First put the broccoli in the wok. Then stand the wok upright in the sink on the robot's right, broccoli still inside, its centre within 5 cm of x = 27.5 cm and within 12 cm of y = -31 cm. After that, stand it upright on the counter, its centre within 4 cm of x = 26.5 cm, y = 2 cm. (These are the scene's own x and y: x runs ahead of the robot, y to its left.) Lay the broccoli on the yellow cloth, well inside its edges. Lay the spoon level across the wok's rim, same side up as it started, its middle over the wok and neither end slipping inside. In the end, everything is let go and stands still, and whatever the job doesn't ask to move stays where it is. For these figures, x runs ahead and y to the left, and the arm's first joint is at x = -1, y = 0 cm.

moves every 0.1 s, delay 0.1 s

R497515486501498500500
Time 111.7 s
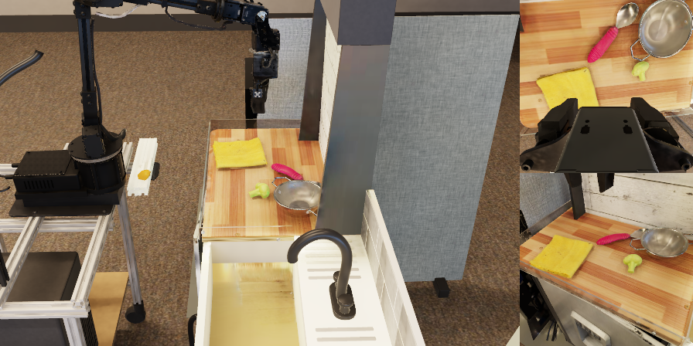C533 R499624498499600491506509599056

R496527471503496499500
R496534458504496501500
R500536453504497501500
R501534459504498501500
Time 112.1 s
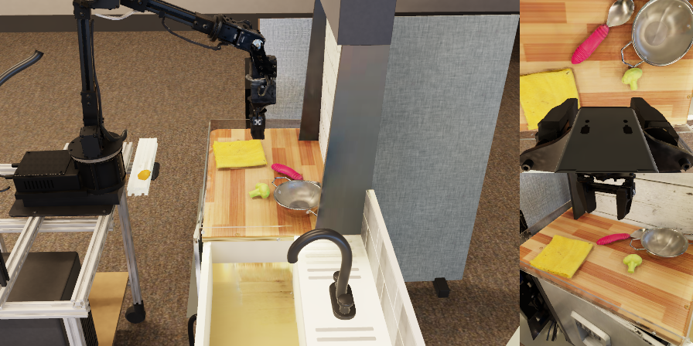C533 R498635488502600495497505600056

R501533467503498502500
R502525480
R503519489502500501500
R502509495
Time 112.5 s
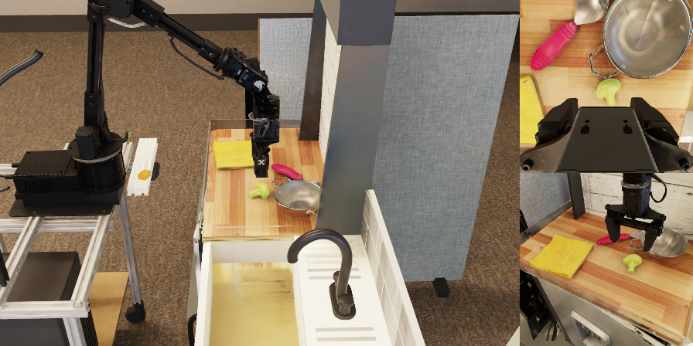C533 R499647478500600498493502600056

R500502495
R500498496
R501498496
R501498496
R500498496
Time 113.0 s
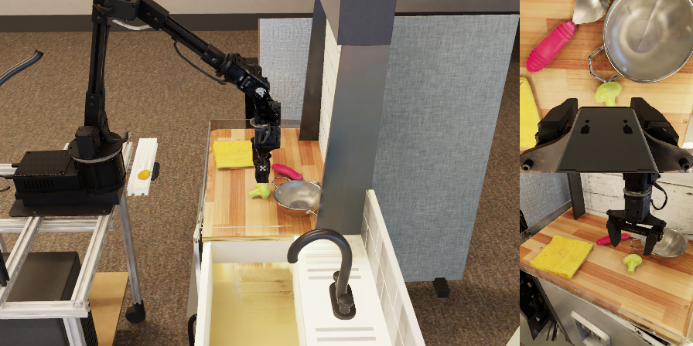C533 R500649478500600499493501600056

R501498498
R501499498
hold
hold
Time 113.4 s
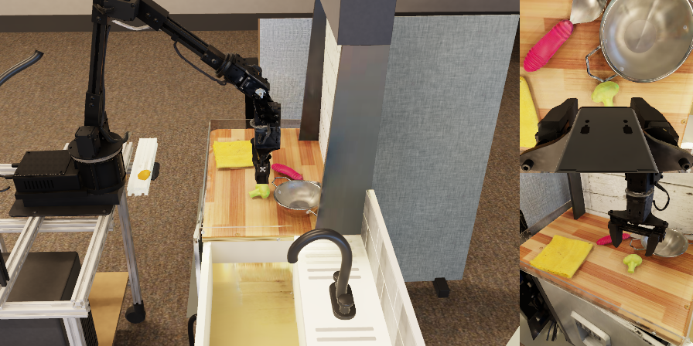C533 R500649477500600499493501600056

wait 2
R498516500
R496533501
R496535500
R499528499
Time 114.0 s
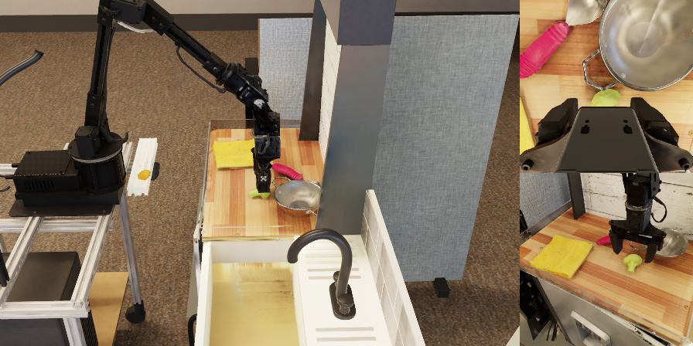C533 R500654477503600500493501600056

R501514500499500501460
R500506500499500501460
R501501500500500500460
R501501500500500500468
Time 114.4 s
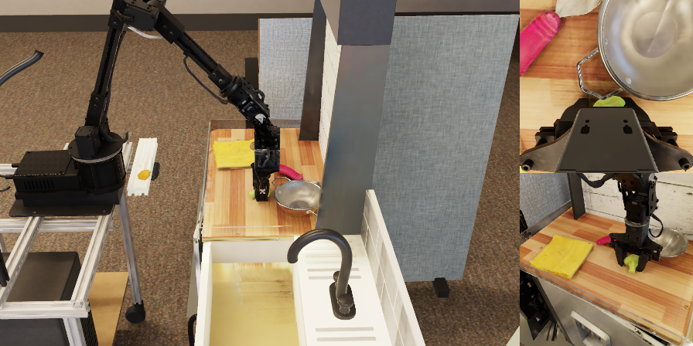C533 R500661477500600500492500600034

R500501500500500500468
R500501500500500500468
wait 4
R500491500
R500482499
R504465499500507499490
R509451499499514498490
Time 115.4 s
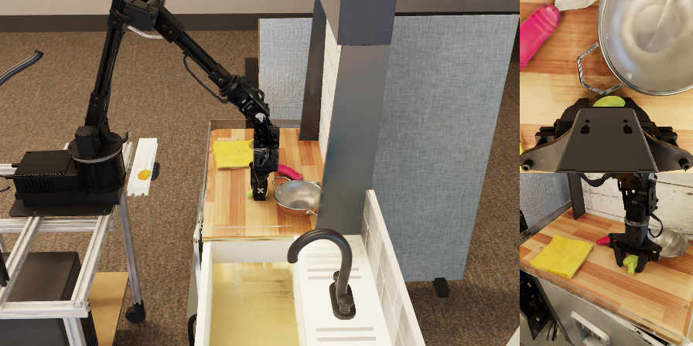C533 R498659477496600500494500600034

R516461495499521497490
R518477492500525498490
R529491485500529499490
R539500480500532500490
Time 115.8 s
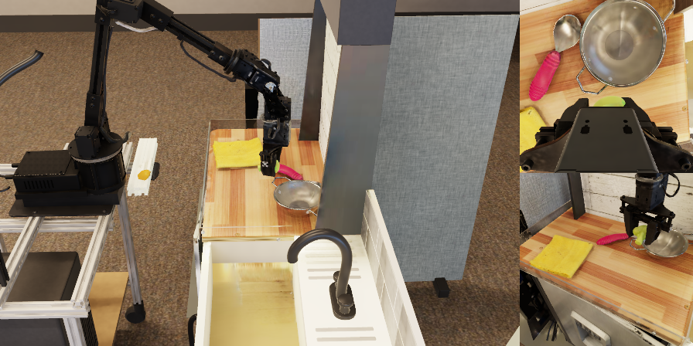C533 R506645475501600499526501597034

R532511482500531501490
R523517486500528501490
R510525493500525501490
R502532497500523500490
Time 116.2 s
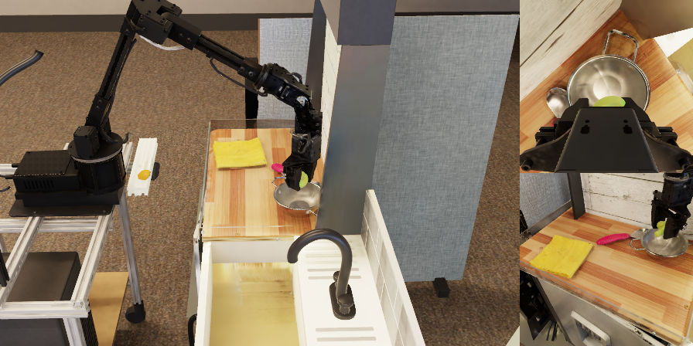C533 R517649469500600499562500579034

R500527498500513500490
R500519499500505502490
R501509499500503501514
R501502500500501500512
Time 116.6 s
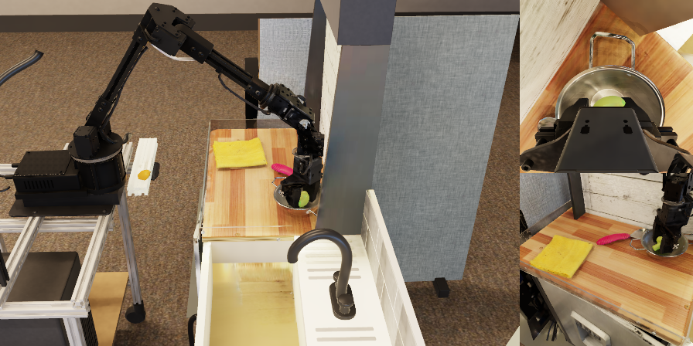C533 R518660469499600500577501564035

R501498500500500499509
hold
R500498499
R500497499
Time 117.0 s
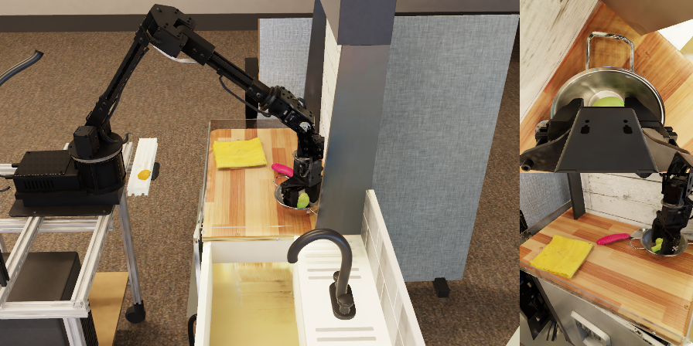C533 R518660469499600500577501564044

R500498500
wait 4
R503487500
R505473499
R501466504
R498459509500501499500
R487472520500501499507
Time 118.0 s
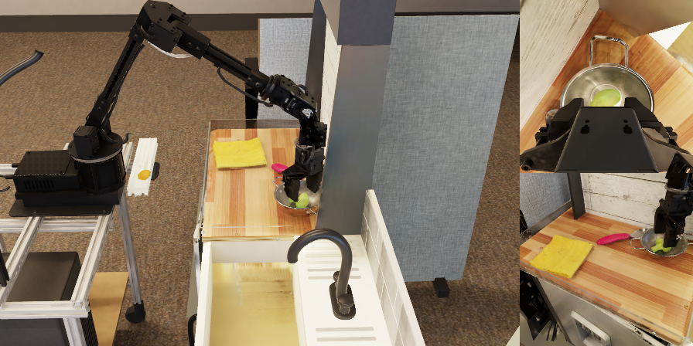C533 R518652469498600500578502563044

R479487529500500499507
R473501536500498501508
R474507536500498500505
R483513524
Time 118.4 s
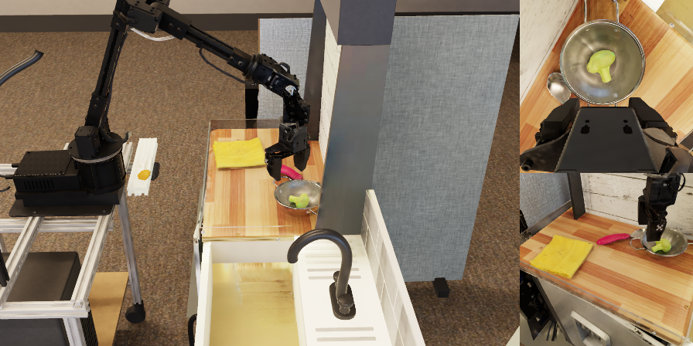C533 R510647477499600499580501560054

R493518513
R497513506
R498506505
R498503505
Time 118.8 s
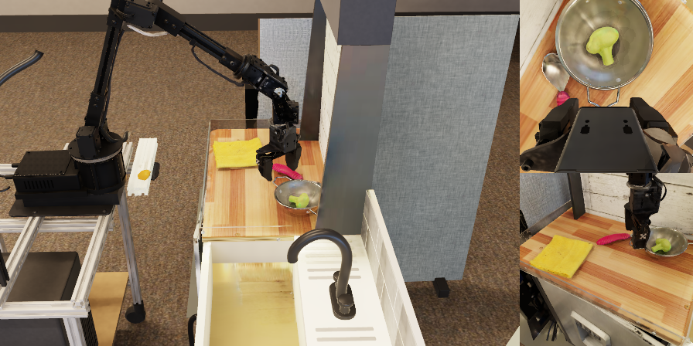C533 R508650481501600499579499561055

R498502505
R499502505
R499502504
R499501503
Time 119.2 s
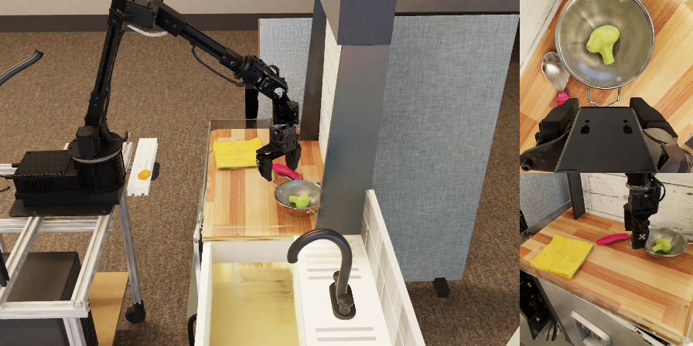C533 R508651481501600499579500561055

R499501501
hold
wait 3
R499509502500501500500
R498518504500502500500
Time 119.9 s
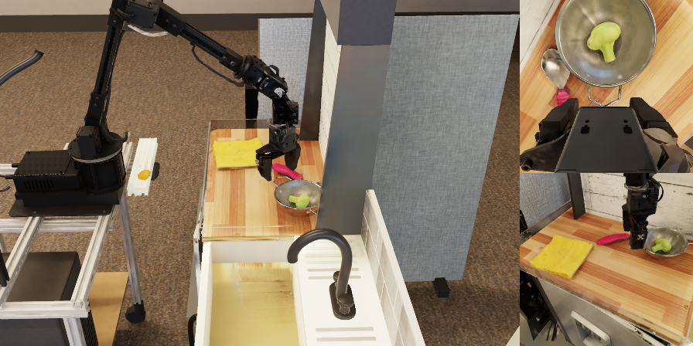C533 R508651482501600499579500561055

R499518502
R501514501
R502507500500500500460
R501502500500500500460
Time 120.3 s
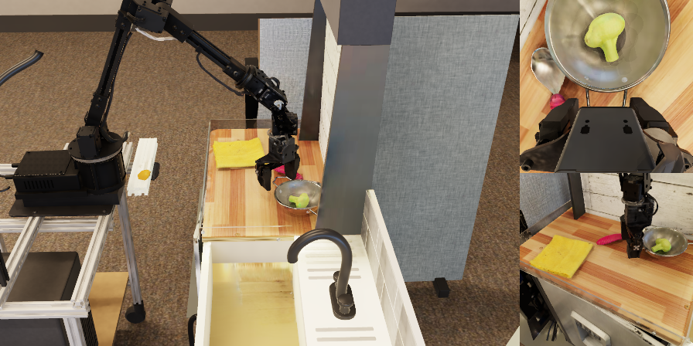C533 R507658483500600500580500560048

R501499500500500500460
R501499500500500500466
R501499500500500500466
R500500500500500500466
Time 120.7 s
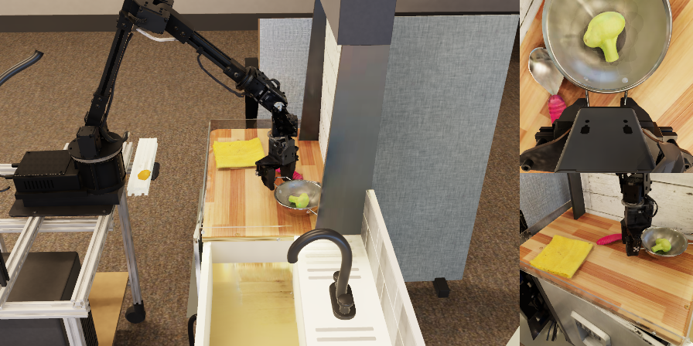C533 R507658483500600500580500560036

R501499500
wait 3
R501480501500502500490
R503460504500503500490
R494461504500505499490
R487464502499507495490
R474478492499509497490
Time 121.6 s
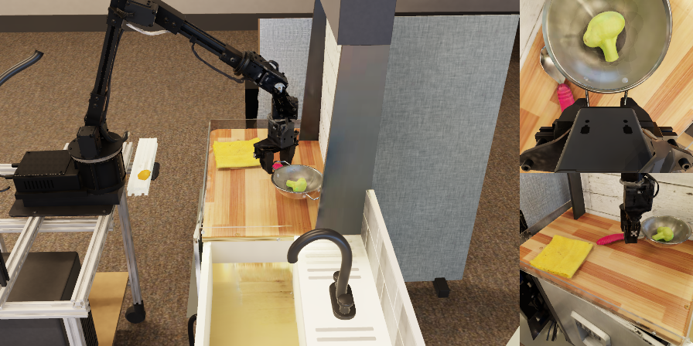C533 R506648484499600499584502555036

R466489483499510499490
R473495474499511499490
R482496464500512498490
R492498450499513498490
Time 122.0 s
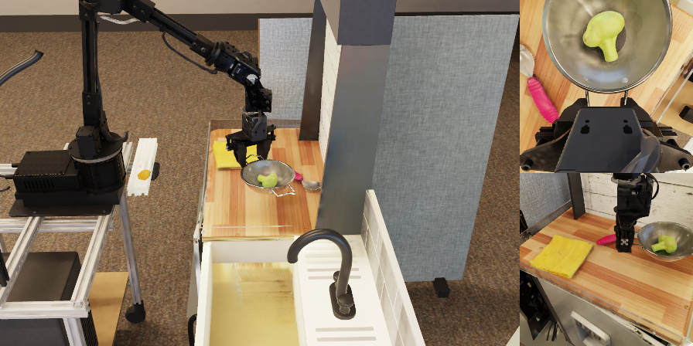C533 R495644481498600499589502545036

R499500441498514499490
R500501436498515499490
R500499435499514498490
R498504440499514499490
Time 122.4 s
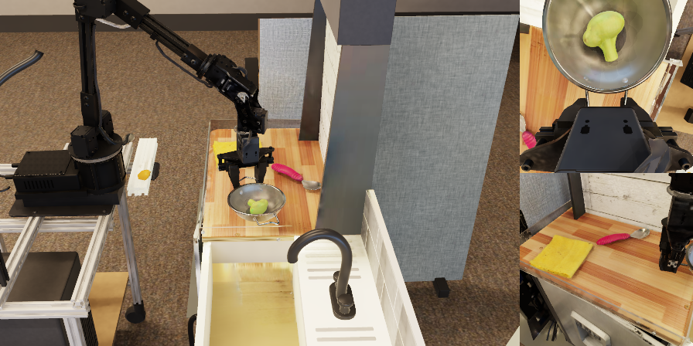C533 R493643461500600498596501528036

R498507445498514499490
R498516461499511500490
R499523472499510500490
R496541486499508500490
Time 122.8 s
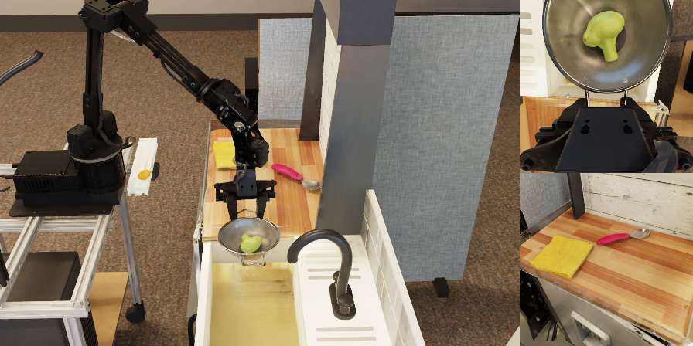C533 R494648442500600497600500510036

R495554495499506500490
R493558499500503502490
R495557498
R499545495
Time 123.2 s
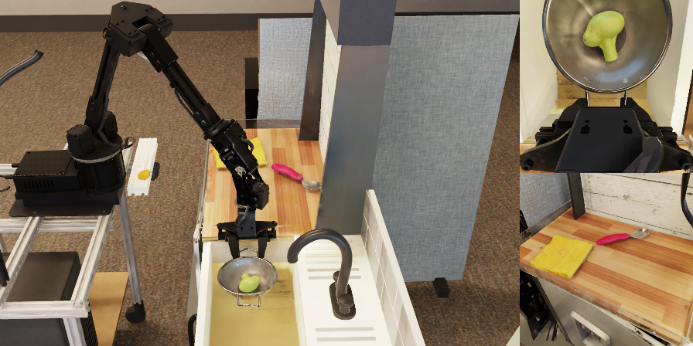C533 R494668439502600495600498504036

R503537494
R505526493
R504518492
R502509493500501499522
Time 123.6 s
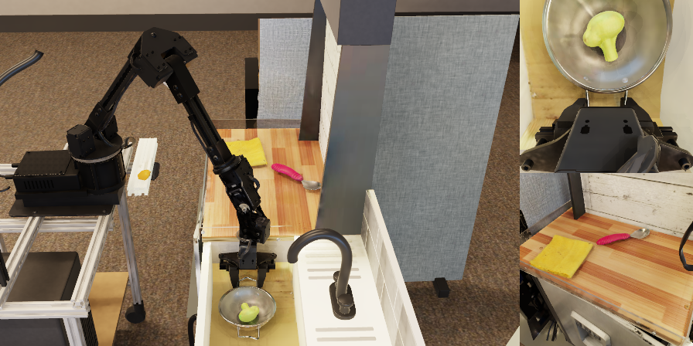C533 R494683440498600497600502504036

R501502494500501499522
R499500495500501500518
R500500495
R499500495
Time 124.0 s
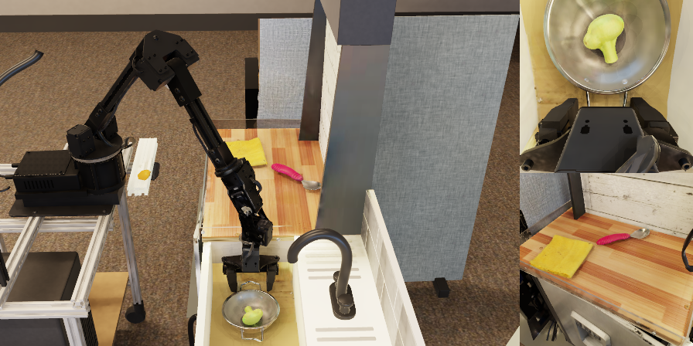C533 R496684439500600496600501504056

R499500495
R499500497
hold
hold
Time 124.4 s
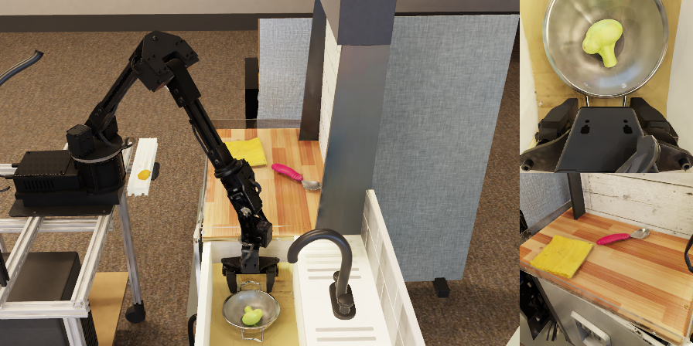C533 R495684438500600496600500502056

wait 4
R500500500500500500460
R500500500500500500460
R500500500500500500460
R500500500500500500465
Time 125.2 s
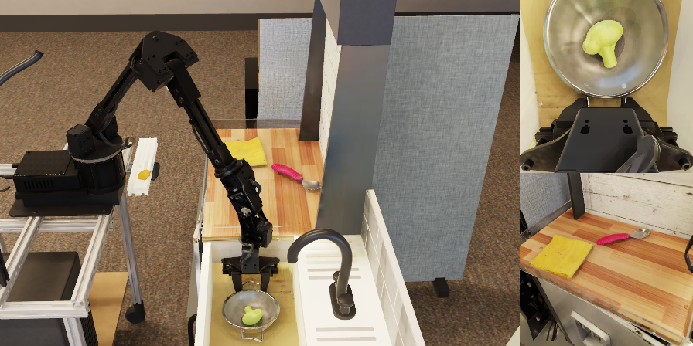C533 R495684438500600496600500502037

R500500500500500500465
R499501500500500500465
R502481499
R504462499
R506446498
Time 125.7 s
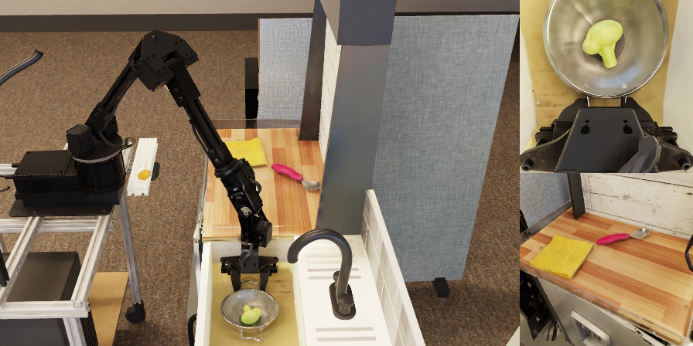C533 R495683438498600496600502503037

R508435498498500497490
R507433499498500497490
R506433501499499497490
R504447511499499497490
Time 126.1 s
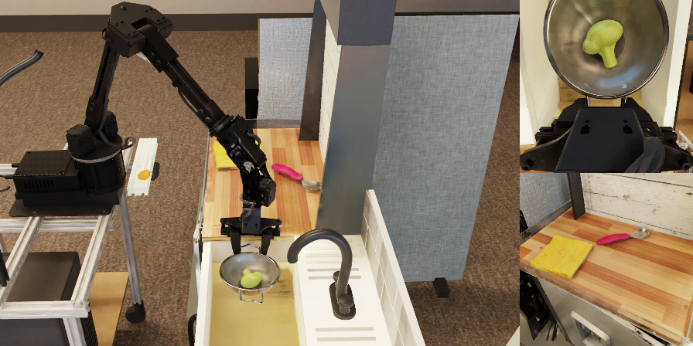C533 R495661437496600496600504502037

R501460519499500497490
R497477536
R496488548501499499490
R496496559502497500490
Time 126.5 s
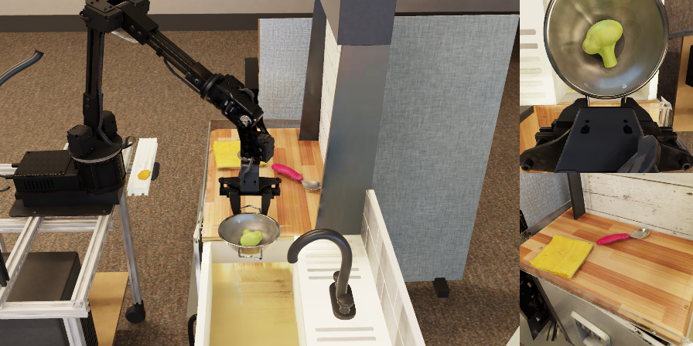C533 R495644444499600495600501501037

R499498564
R498499567501497499490
R498500568501497499490
R497500567501497499490
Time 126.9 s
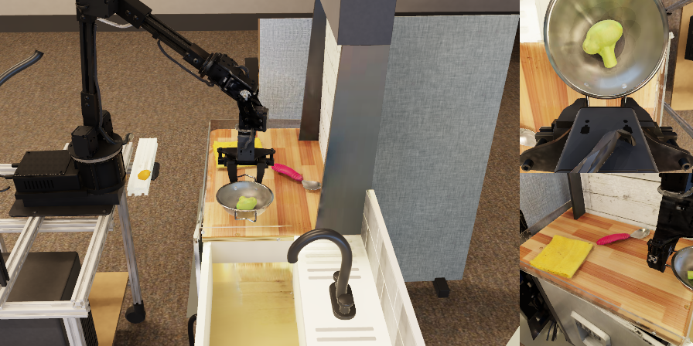C533 R493644464498600497600503501037

R497500568501496499490
R496501567501496499490
R497502566501496499490
R495509552501496499490
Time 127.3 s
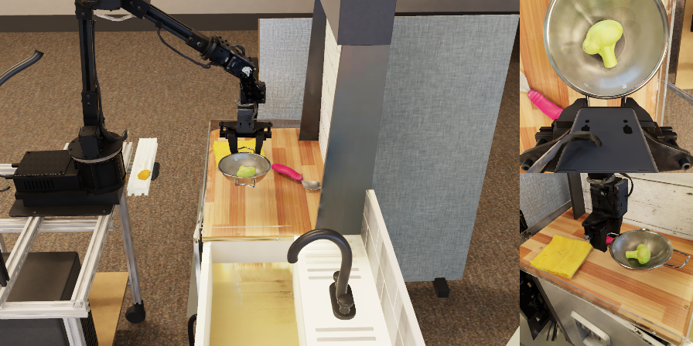C533 R492644488499600498600501500037

R493516539501496500490
R492525522
R492532512
R494529505
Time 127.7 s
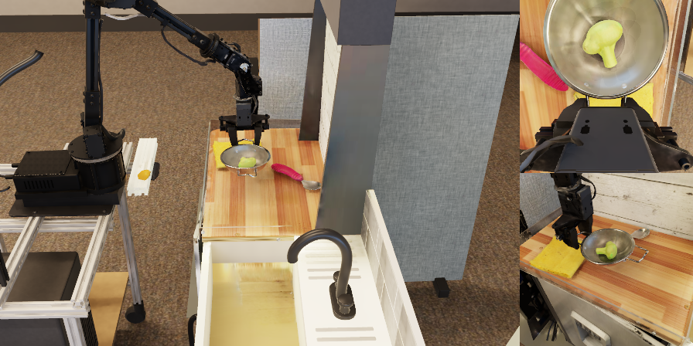C533 R491650504502600500600498504037

R498522504
R499511504500500501521
R498503503500500500521
R497500504500500500517
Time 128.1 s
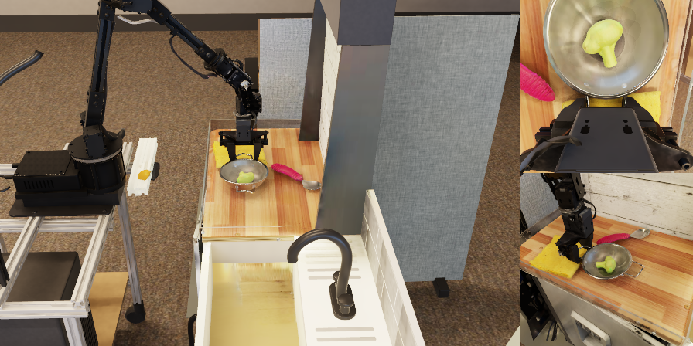C533 R491658504500600499600500504039

R498500504
R498500504
R498500503
R498500502
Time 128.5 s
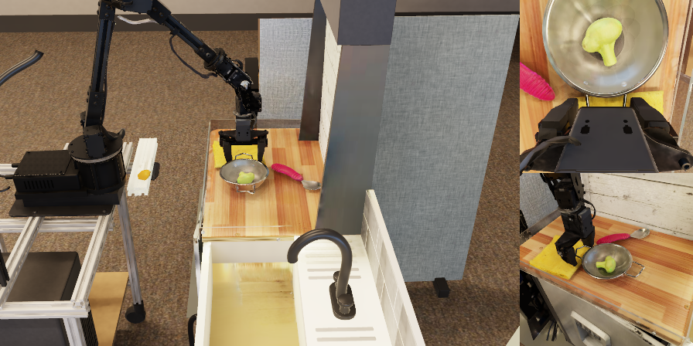C533 R491658505500600499600500504056

hold
hold
hold
hold
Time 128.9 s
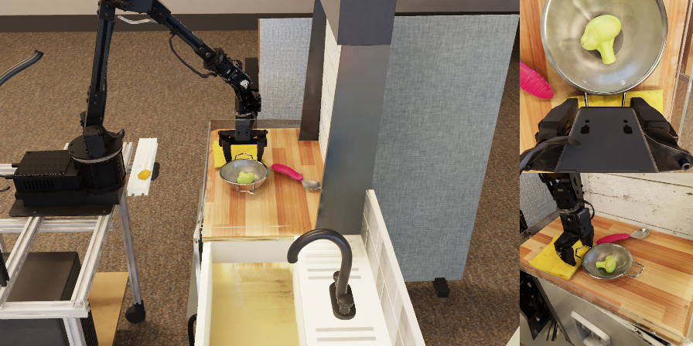C533 R491658505500600499600500504056

hold
hold
hold
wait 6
R504488501
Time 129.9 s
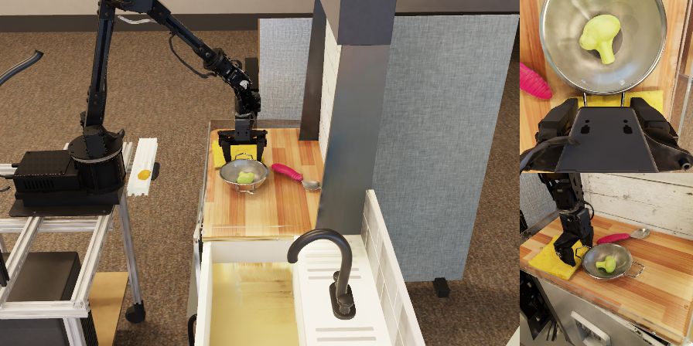C533 R490658505500600499600500504056

R508475503
R507468496500496500500
R506463489501492498500
R501474474501490498500
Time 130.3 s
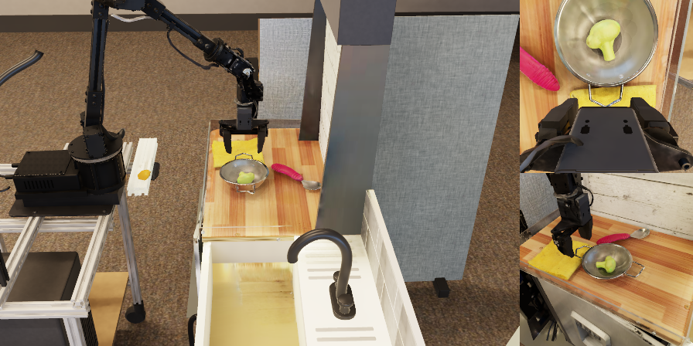C533 R491652505498600498600503506056

R500485460501491498500
R501495456501493499495
R500503459500494501495
R501511473500496500500
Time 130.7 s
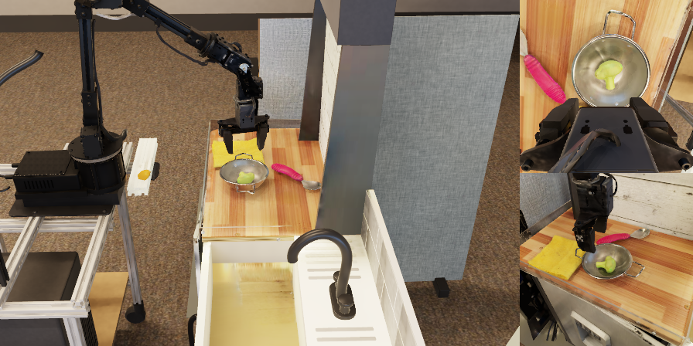C533 R491645492500600499597500525053

R501517485500497500500
R500511493
R499505496
R500501496
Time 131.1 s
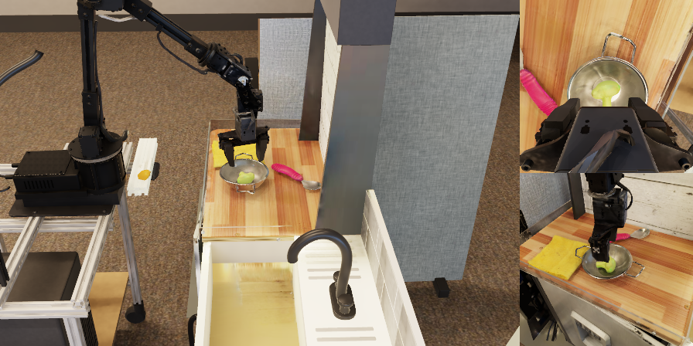C533 R492648488501600500596499529052

R500501496
R500501496
R500501496
R501500497
R500501498
hold
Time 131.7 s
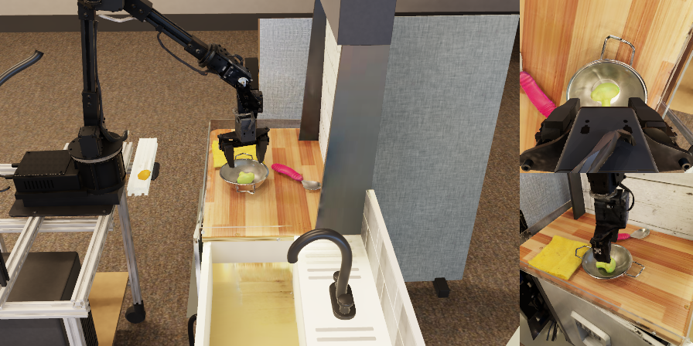C533 R492648487501600500596499529052

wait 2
R498515500500498500500
R495530500500496500500
R495531500500498502500
R500524500
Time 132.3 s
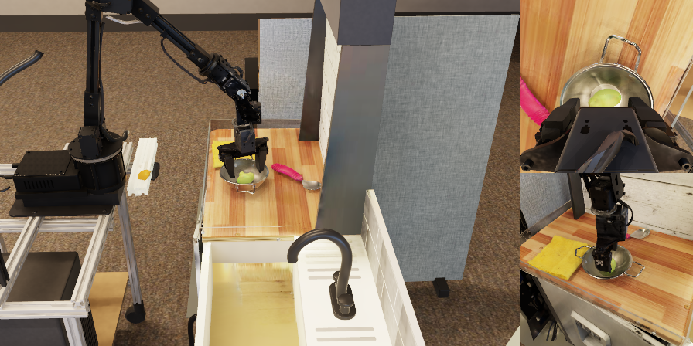C533 R491655487502600500595498532052

R502512499500500501460
R500504499500500501460
R501499500500500500464
R501499500500500500466
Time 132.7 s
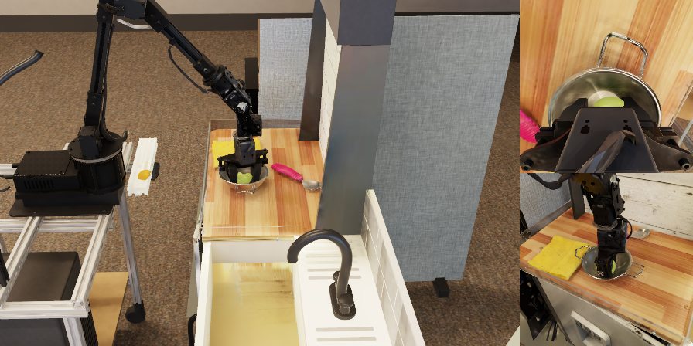C533 R491660487500600500595500532036

R501499500500500500466
R501499500500500500466
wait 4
R504481500
R509462501
R507460507500498498490
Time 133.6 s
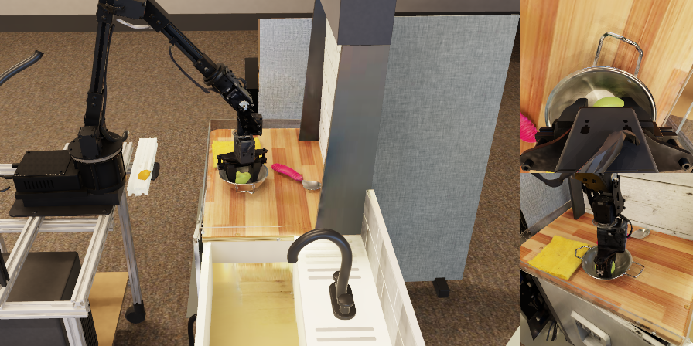C533 R491658487496600500594504533036

R502463513500496496490
R495478525500494498490
R496489538500493498490
R493499550500492499490
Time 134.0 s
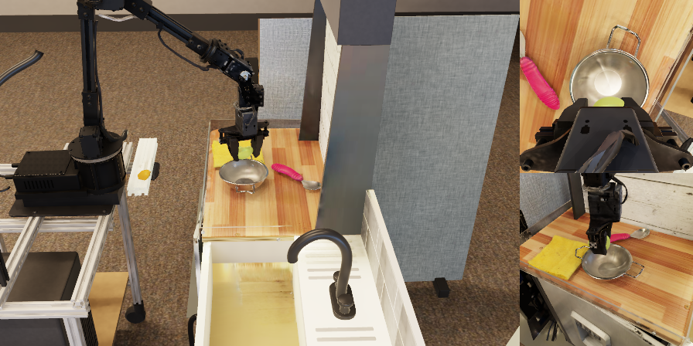C533 R491647492499600499593502537036

R492504558500491499490
R492509551500491500490
R493513540500491500490
R494523523500494500490
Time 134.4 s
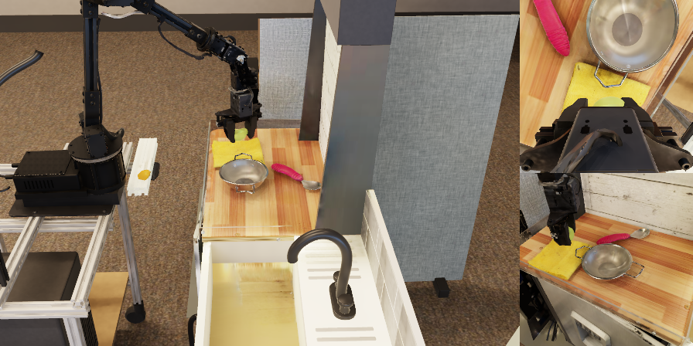C533 R489647508500600499589501545036

R494529512501495500490
R496525505
R497520504
R499510505500499500514
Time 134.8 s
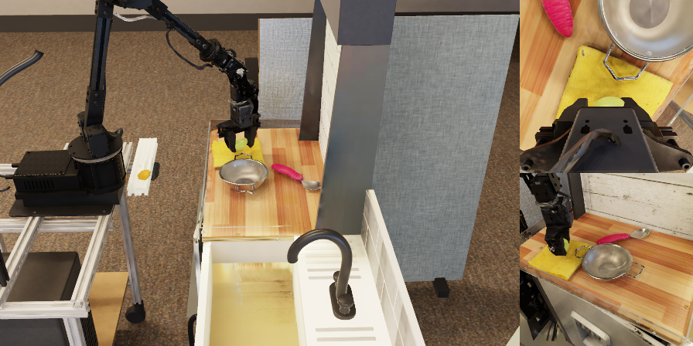C533 R488656514501600500587499550036

R498504503500499501512
R498500503500499500509
R498500504
R499500504
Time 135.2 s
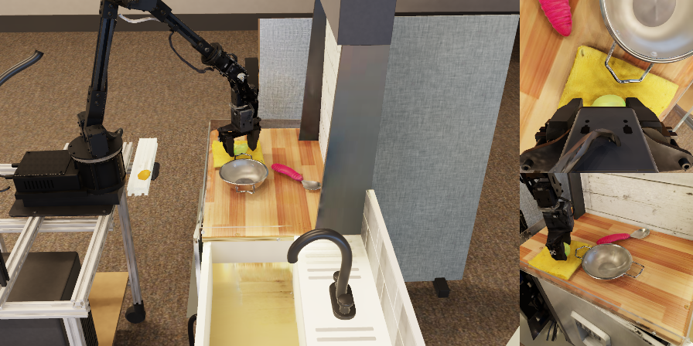C533 R489658514501600500587499550046

R498500503
R499500503
hold
hold
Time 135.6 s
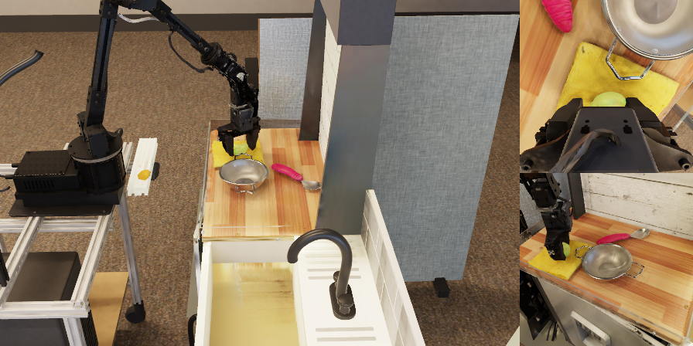C533 R488658515501600500586499551046

hold
hold
R503486502
R507471503
R511464498500497499500
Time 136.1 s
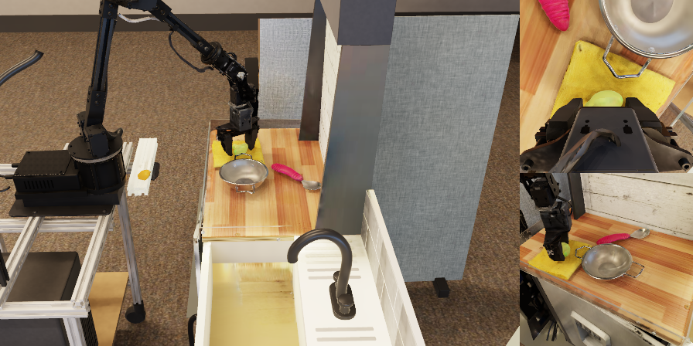C533 R488657515498600498586503551046

R513461491501495498500
R522477478501494498500
R533491468501495498500
R543499459500496500500
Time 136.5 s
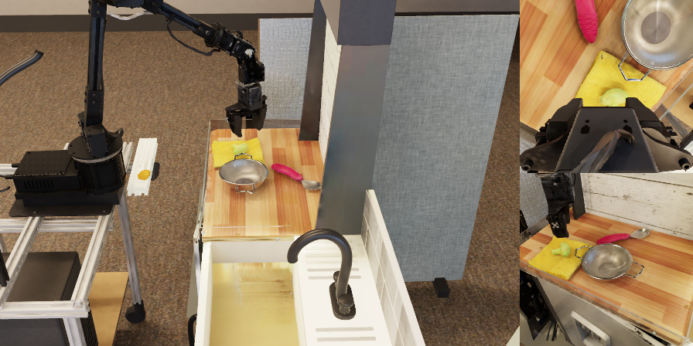C533 R494645512501600499580500561046

R549502453500495501500
R542505457500496500500
R534507463500498500500
R520513477500498501500
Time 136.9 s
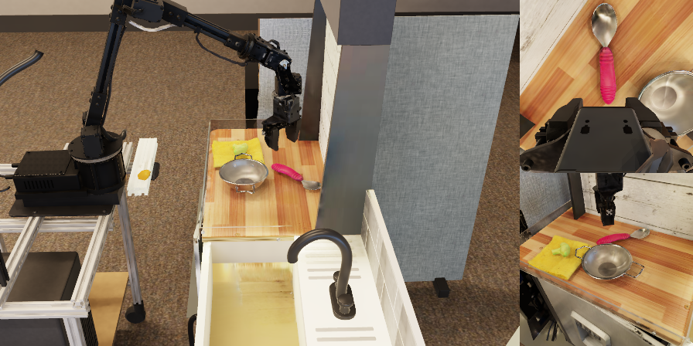C533 R511645498501600500573499568046

R512517486
R505512492
R503504495
R503499495
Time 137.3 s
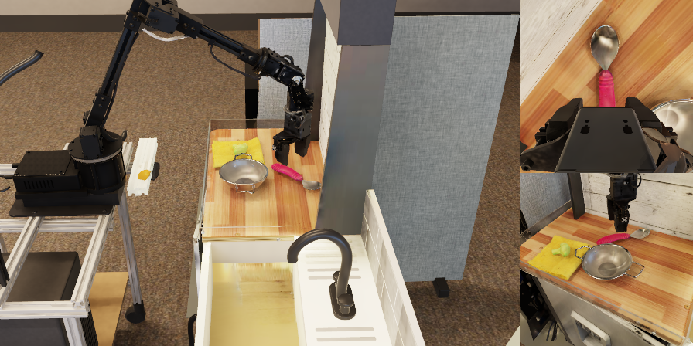C533 R514651494498600500572502570046

R503498495
R502499495
R502499495
R503498496
R502499498
hold
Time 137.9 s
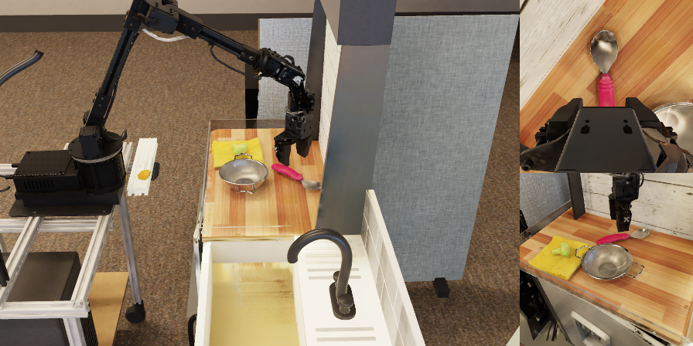C533 R515650494499600500572501569046

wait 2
R495516499
R491532499
R492533499
R497527500499500503500
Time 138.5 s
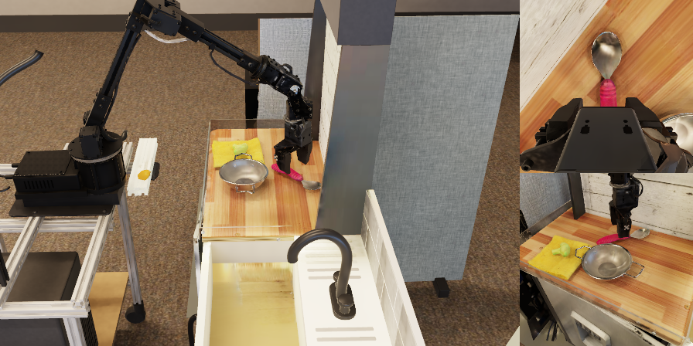C533 R515656493502600500572498569046

R501513500500500501460
R499506501500501501460
R498502500500501501469
R498502500500500501481
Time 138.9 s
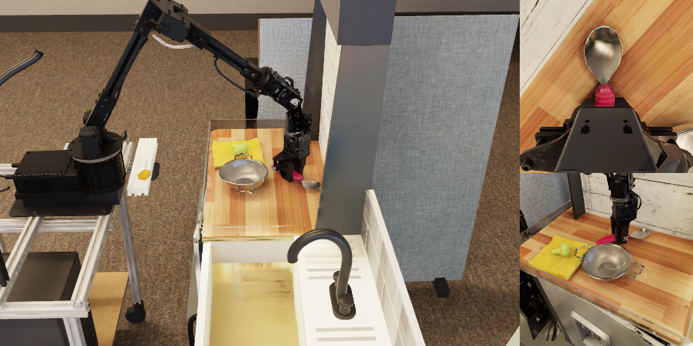C533 R515661493501600500572499569020

R499502500500500501482
R499502500500501501482
R498502500
R498502500
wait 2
R504481501
R508461501
R501457500500498498490
R491461499500496496490
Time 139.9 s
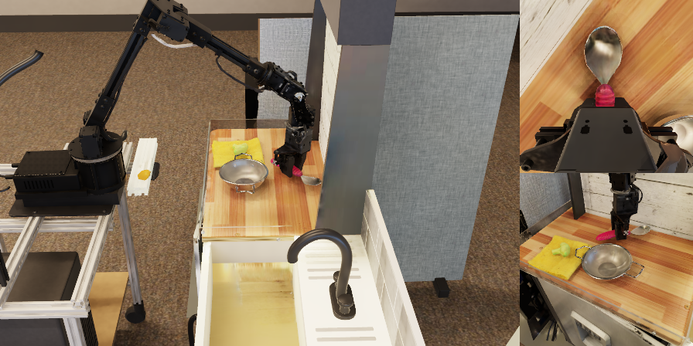C533 R515656493496600499572503569020

R476475497500495497490
R466487496500495499490
R456494495500494499490
R451497493500494498490
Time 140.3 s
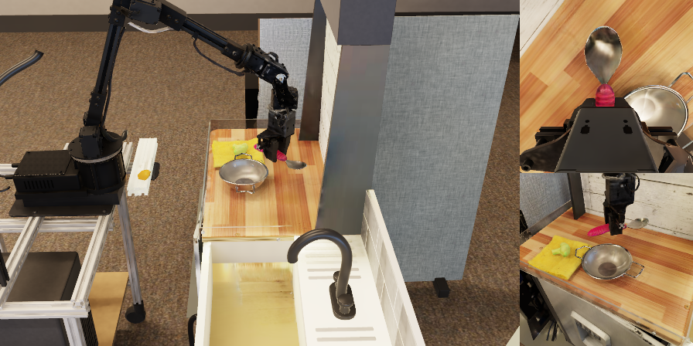C533 R504649492497600500568503573020

R458503494500495498490
R470508496501495498490
R485513498500497499490
R497515499
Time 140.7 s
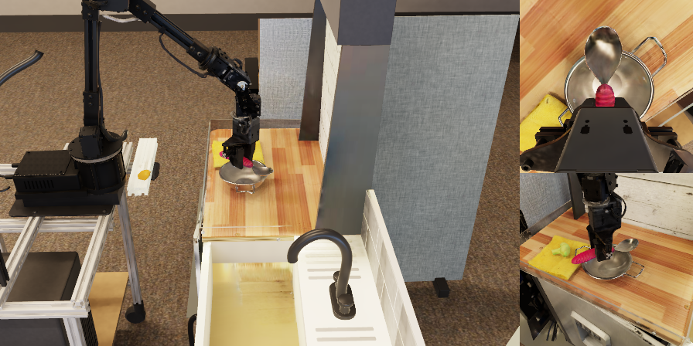C533 R490651490498600500563502578020

R501509500
R499502500
hold
hold
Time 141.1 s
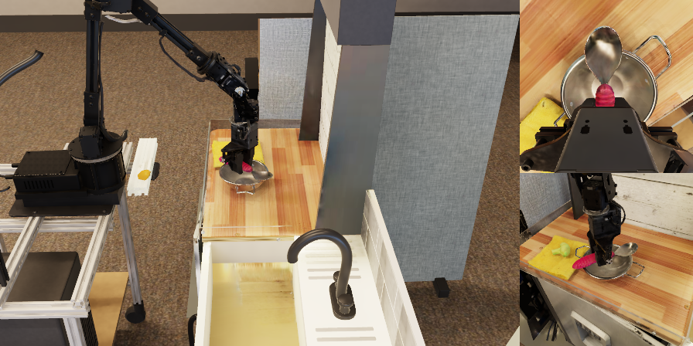C533 R489654490500600500563500578020

R499499500500499499520
R499499500500499499520
R500499500500500500515
hold
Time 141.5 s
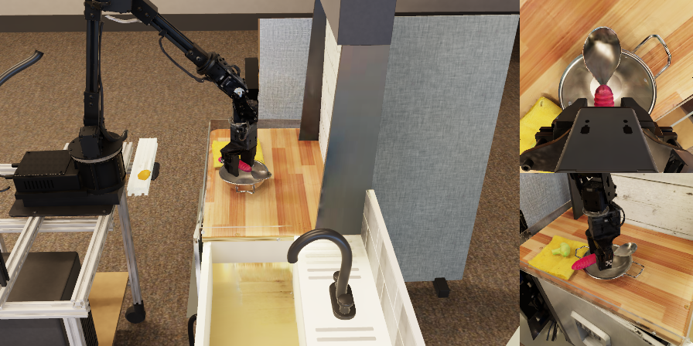C533 R489654490499600500563500578038

hold
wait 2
R505478502500500500508
R509456504500500500508
R509449504501499497511
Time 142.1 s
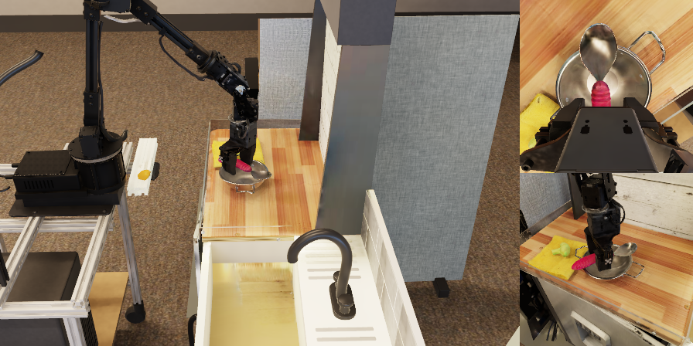C533 R488653489496600500563503578042

R502453503501499497508
R497466502500499498507
R497475502
R498486502
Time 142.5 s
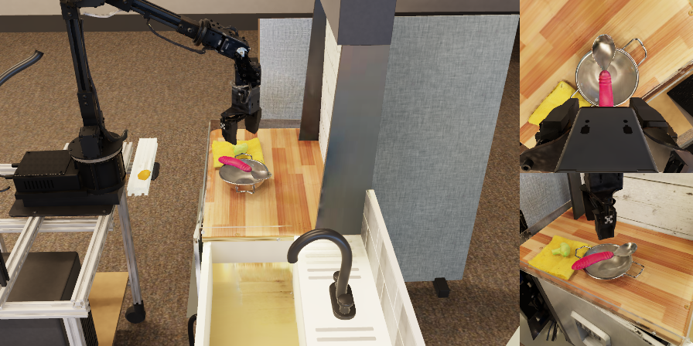C533 R490635489498600499563502577055

R500494503
R500497503
R500498503
R500498503
R500498503
R501498503
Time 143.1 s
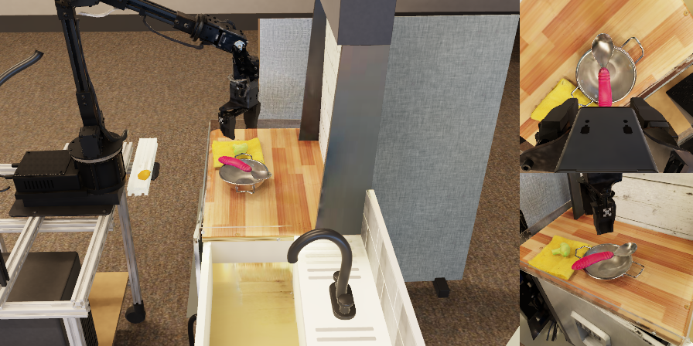C533 R489632489499600500563501577056

hold
hold
hold
hold
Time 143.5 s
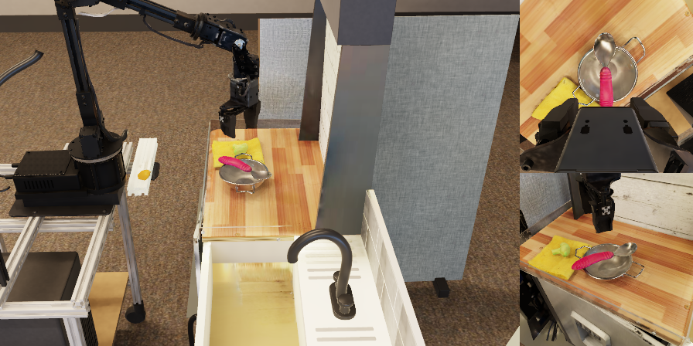C533 R489632490499600500563501578056

hold
hold
hold
hold
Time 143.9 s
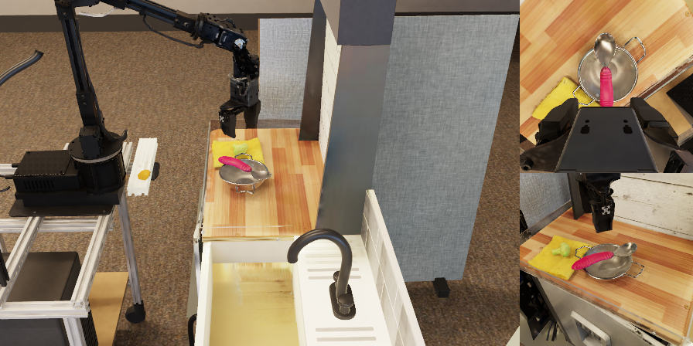C533 R489632490499600500563501578056

hold
hold
hold
hold
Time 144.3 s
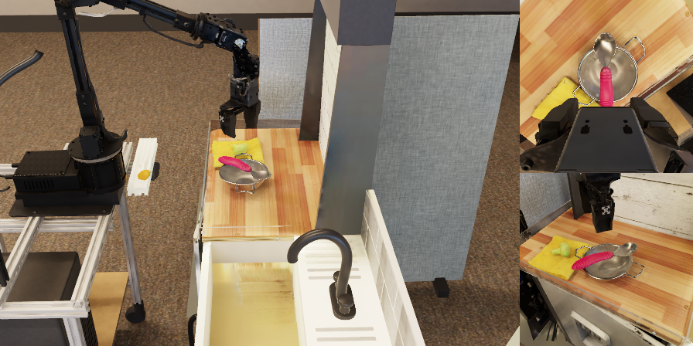C533 R489632490499600500563501578056

hold
hold
hold
hold
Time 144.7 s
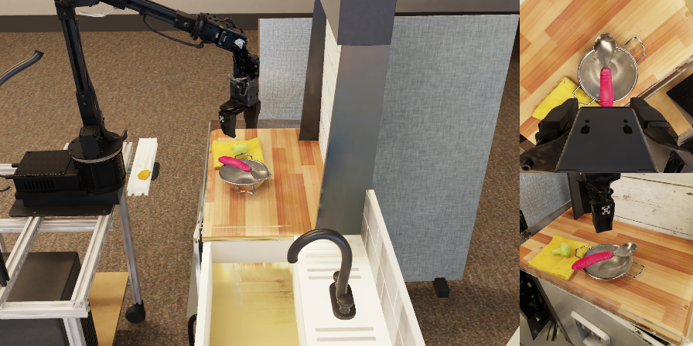C533 R489632490499600500563501578056

done
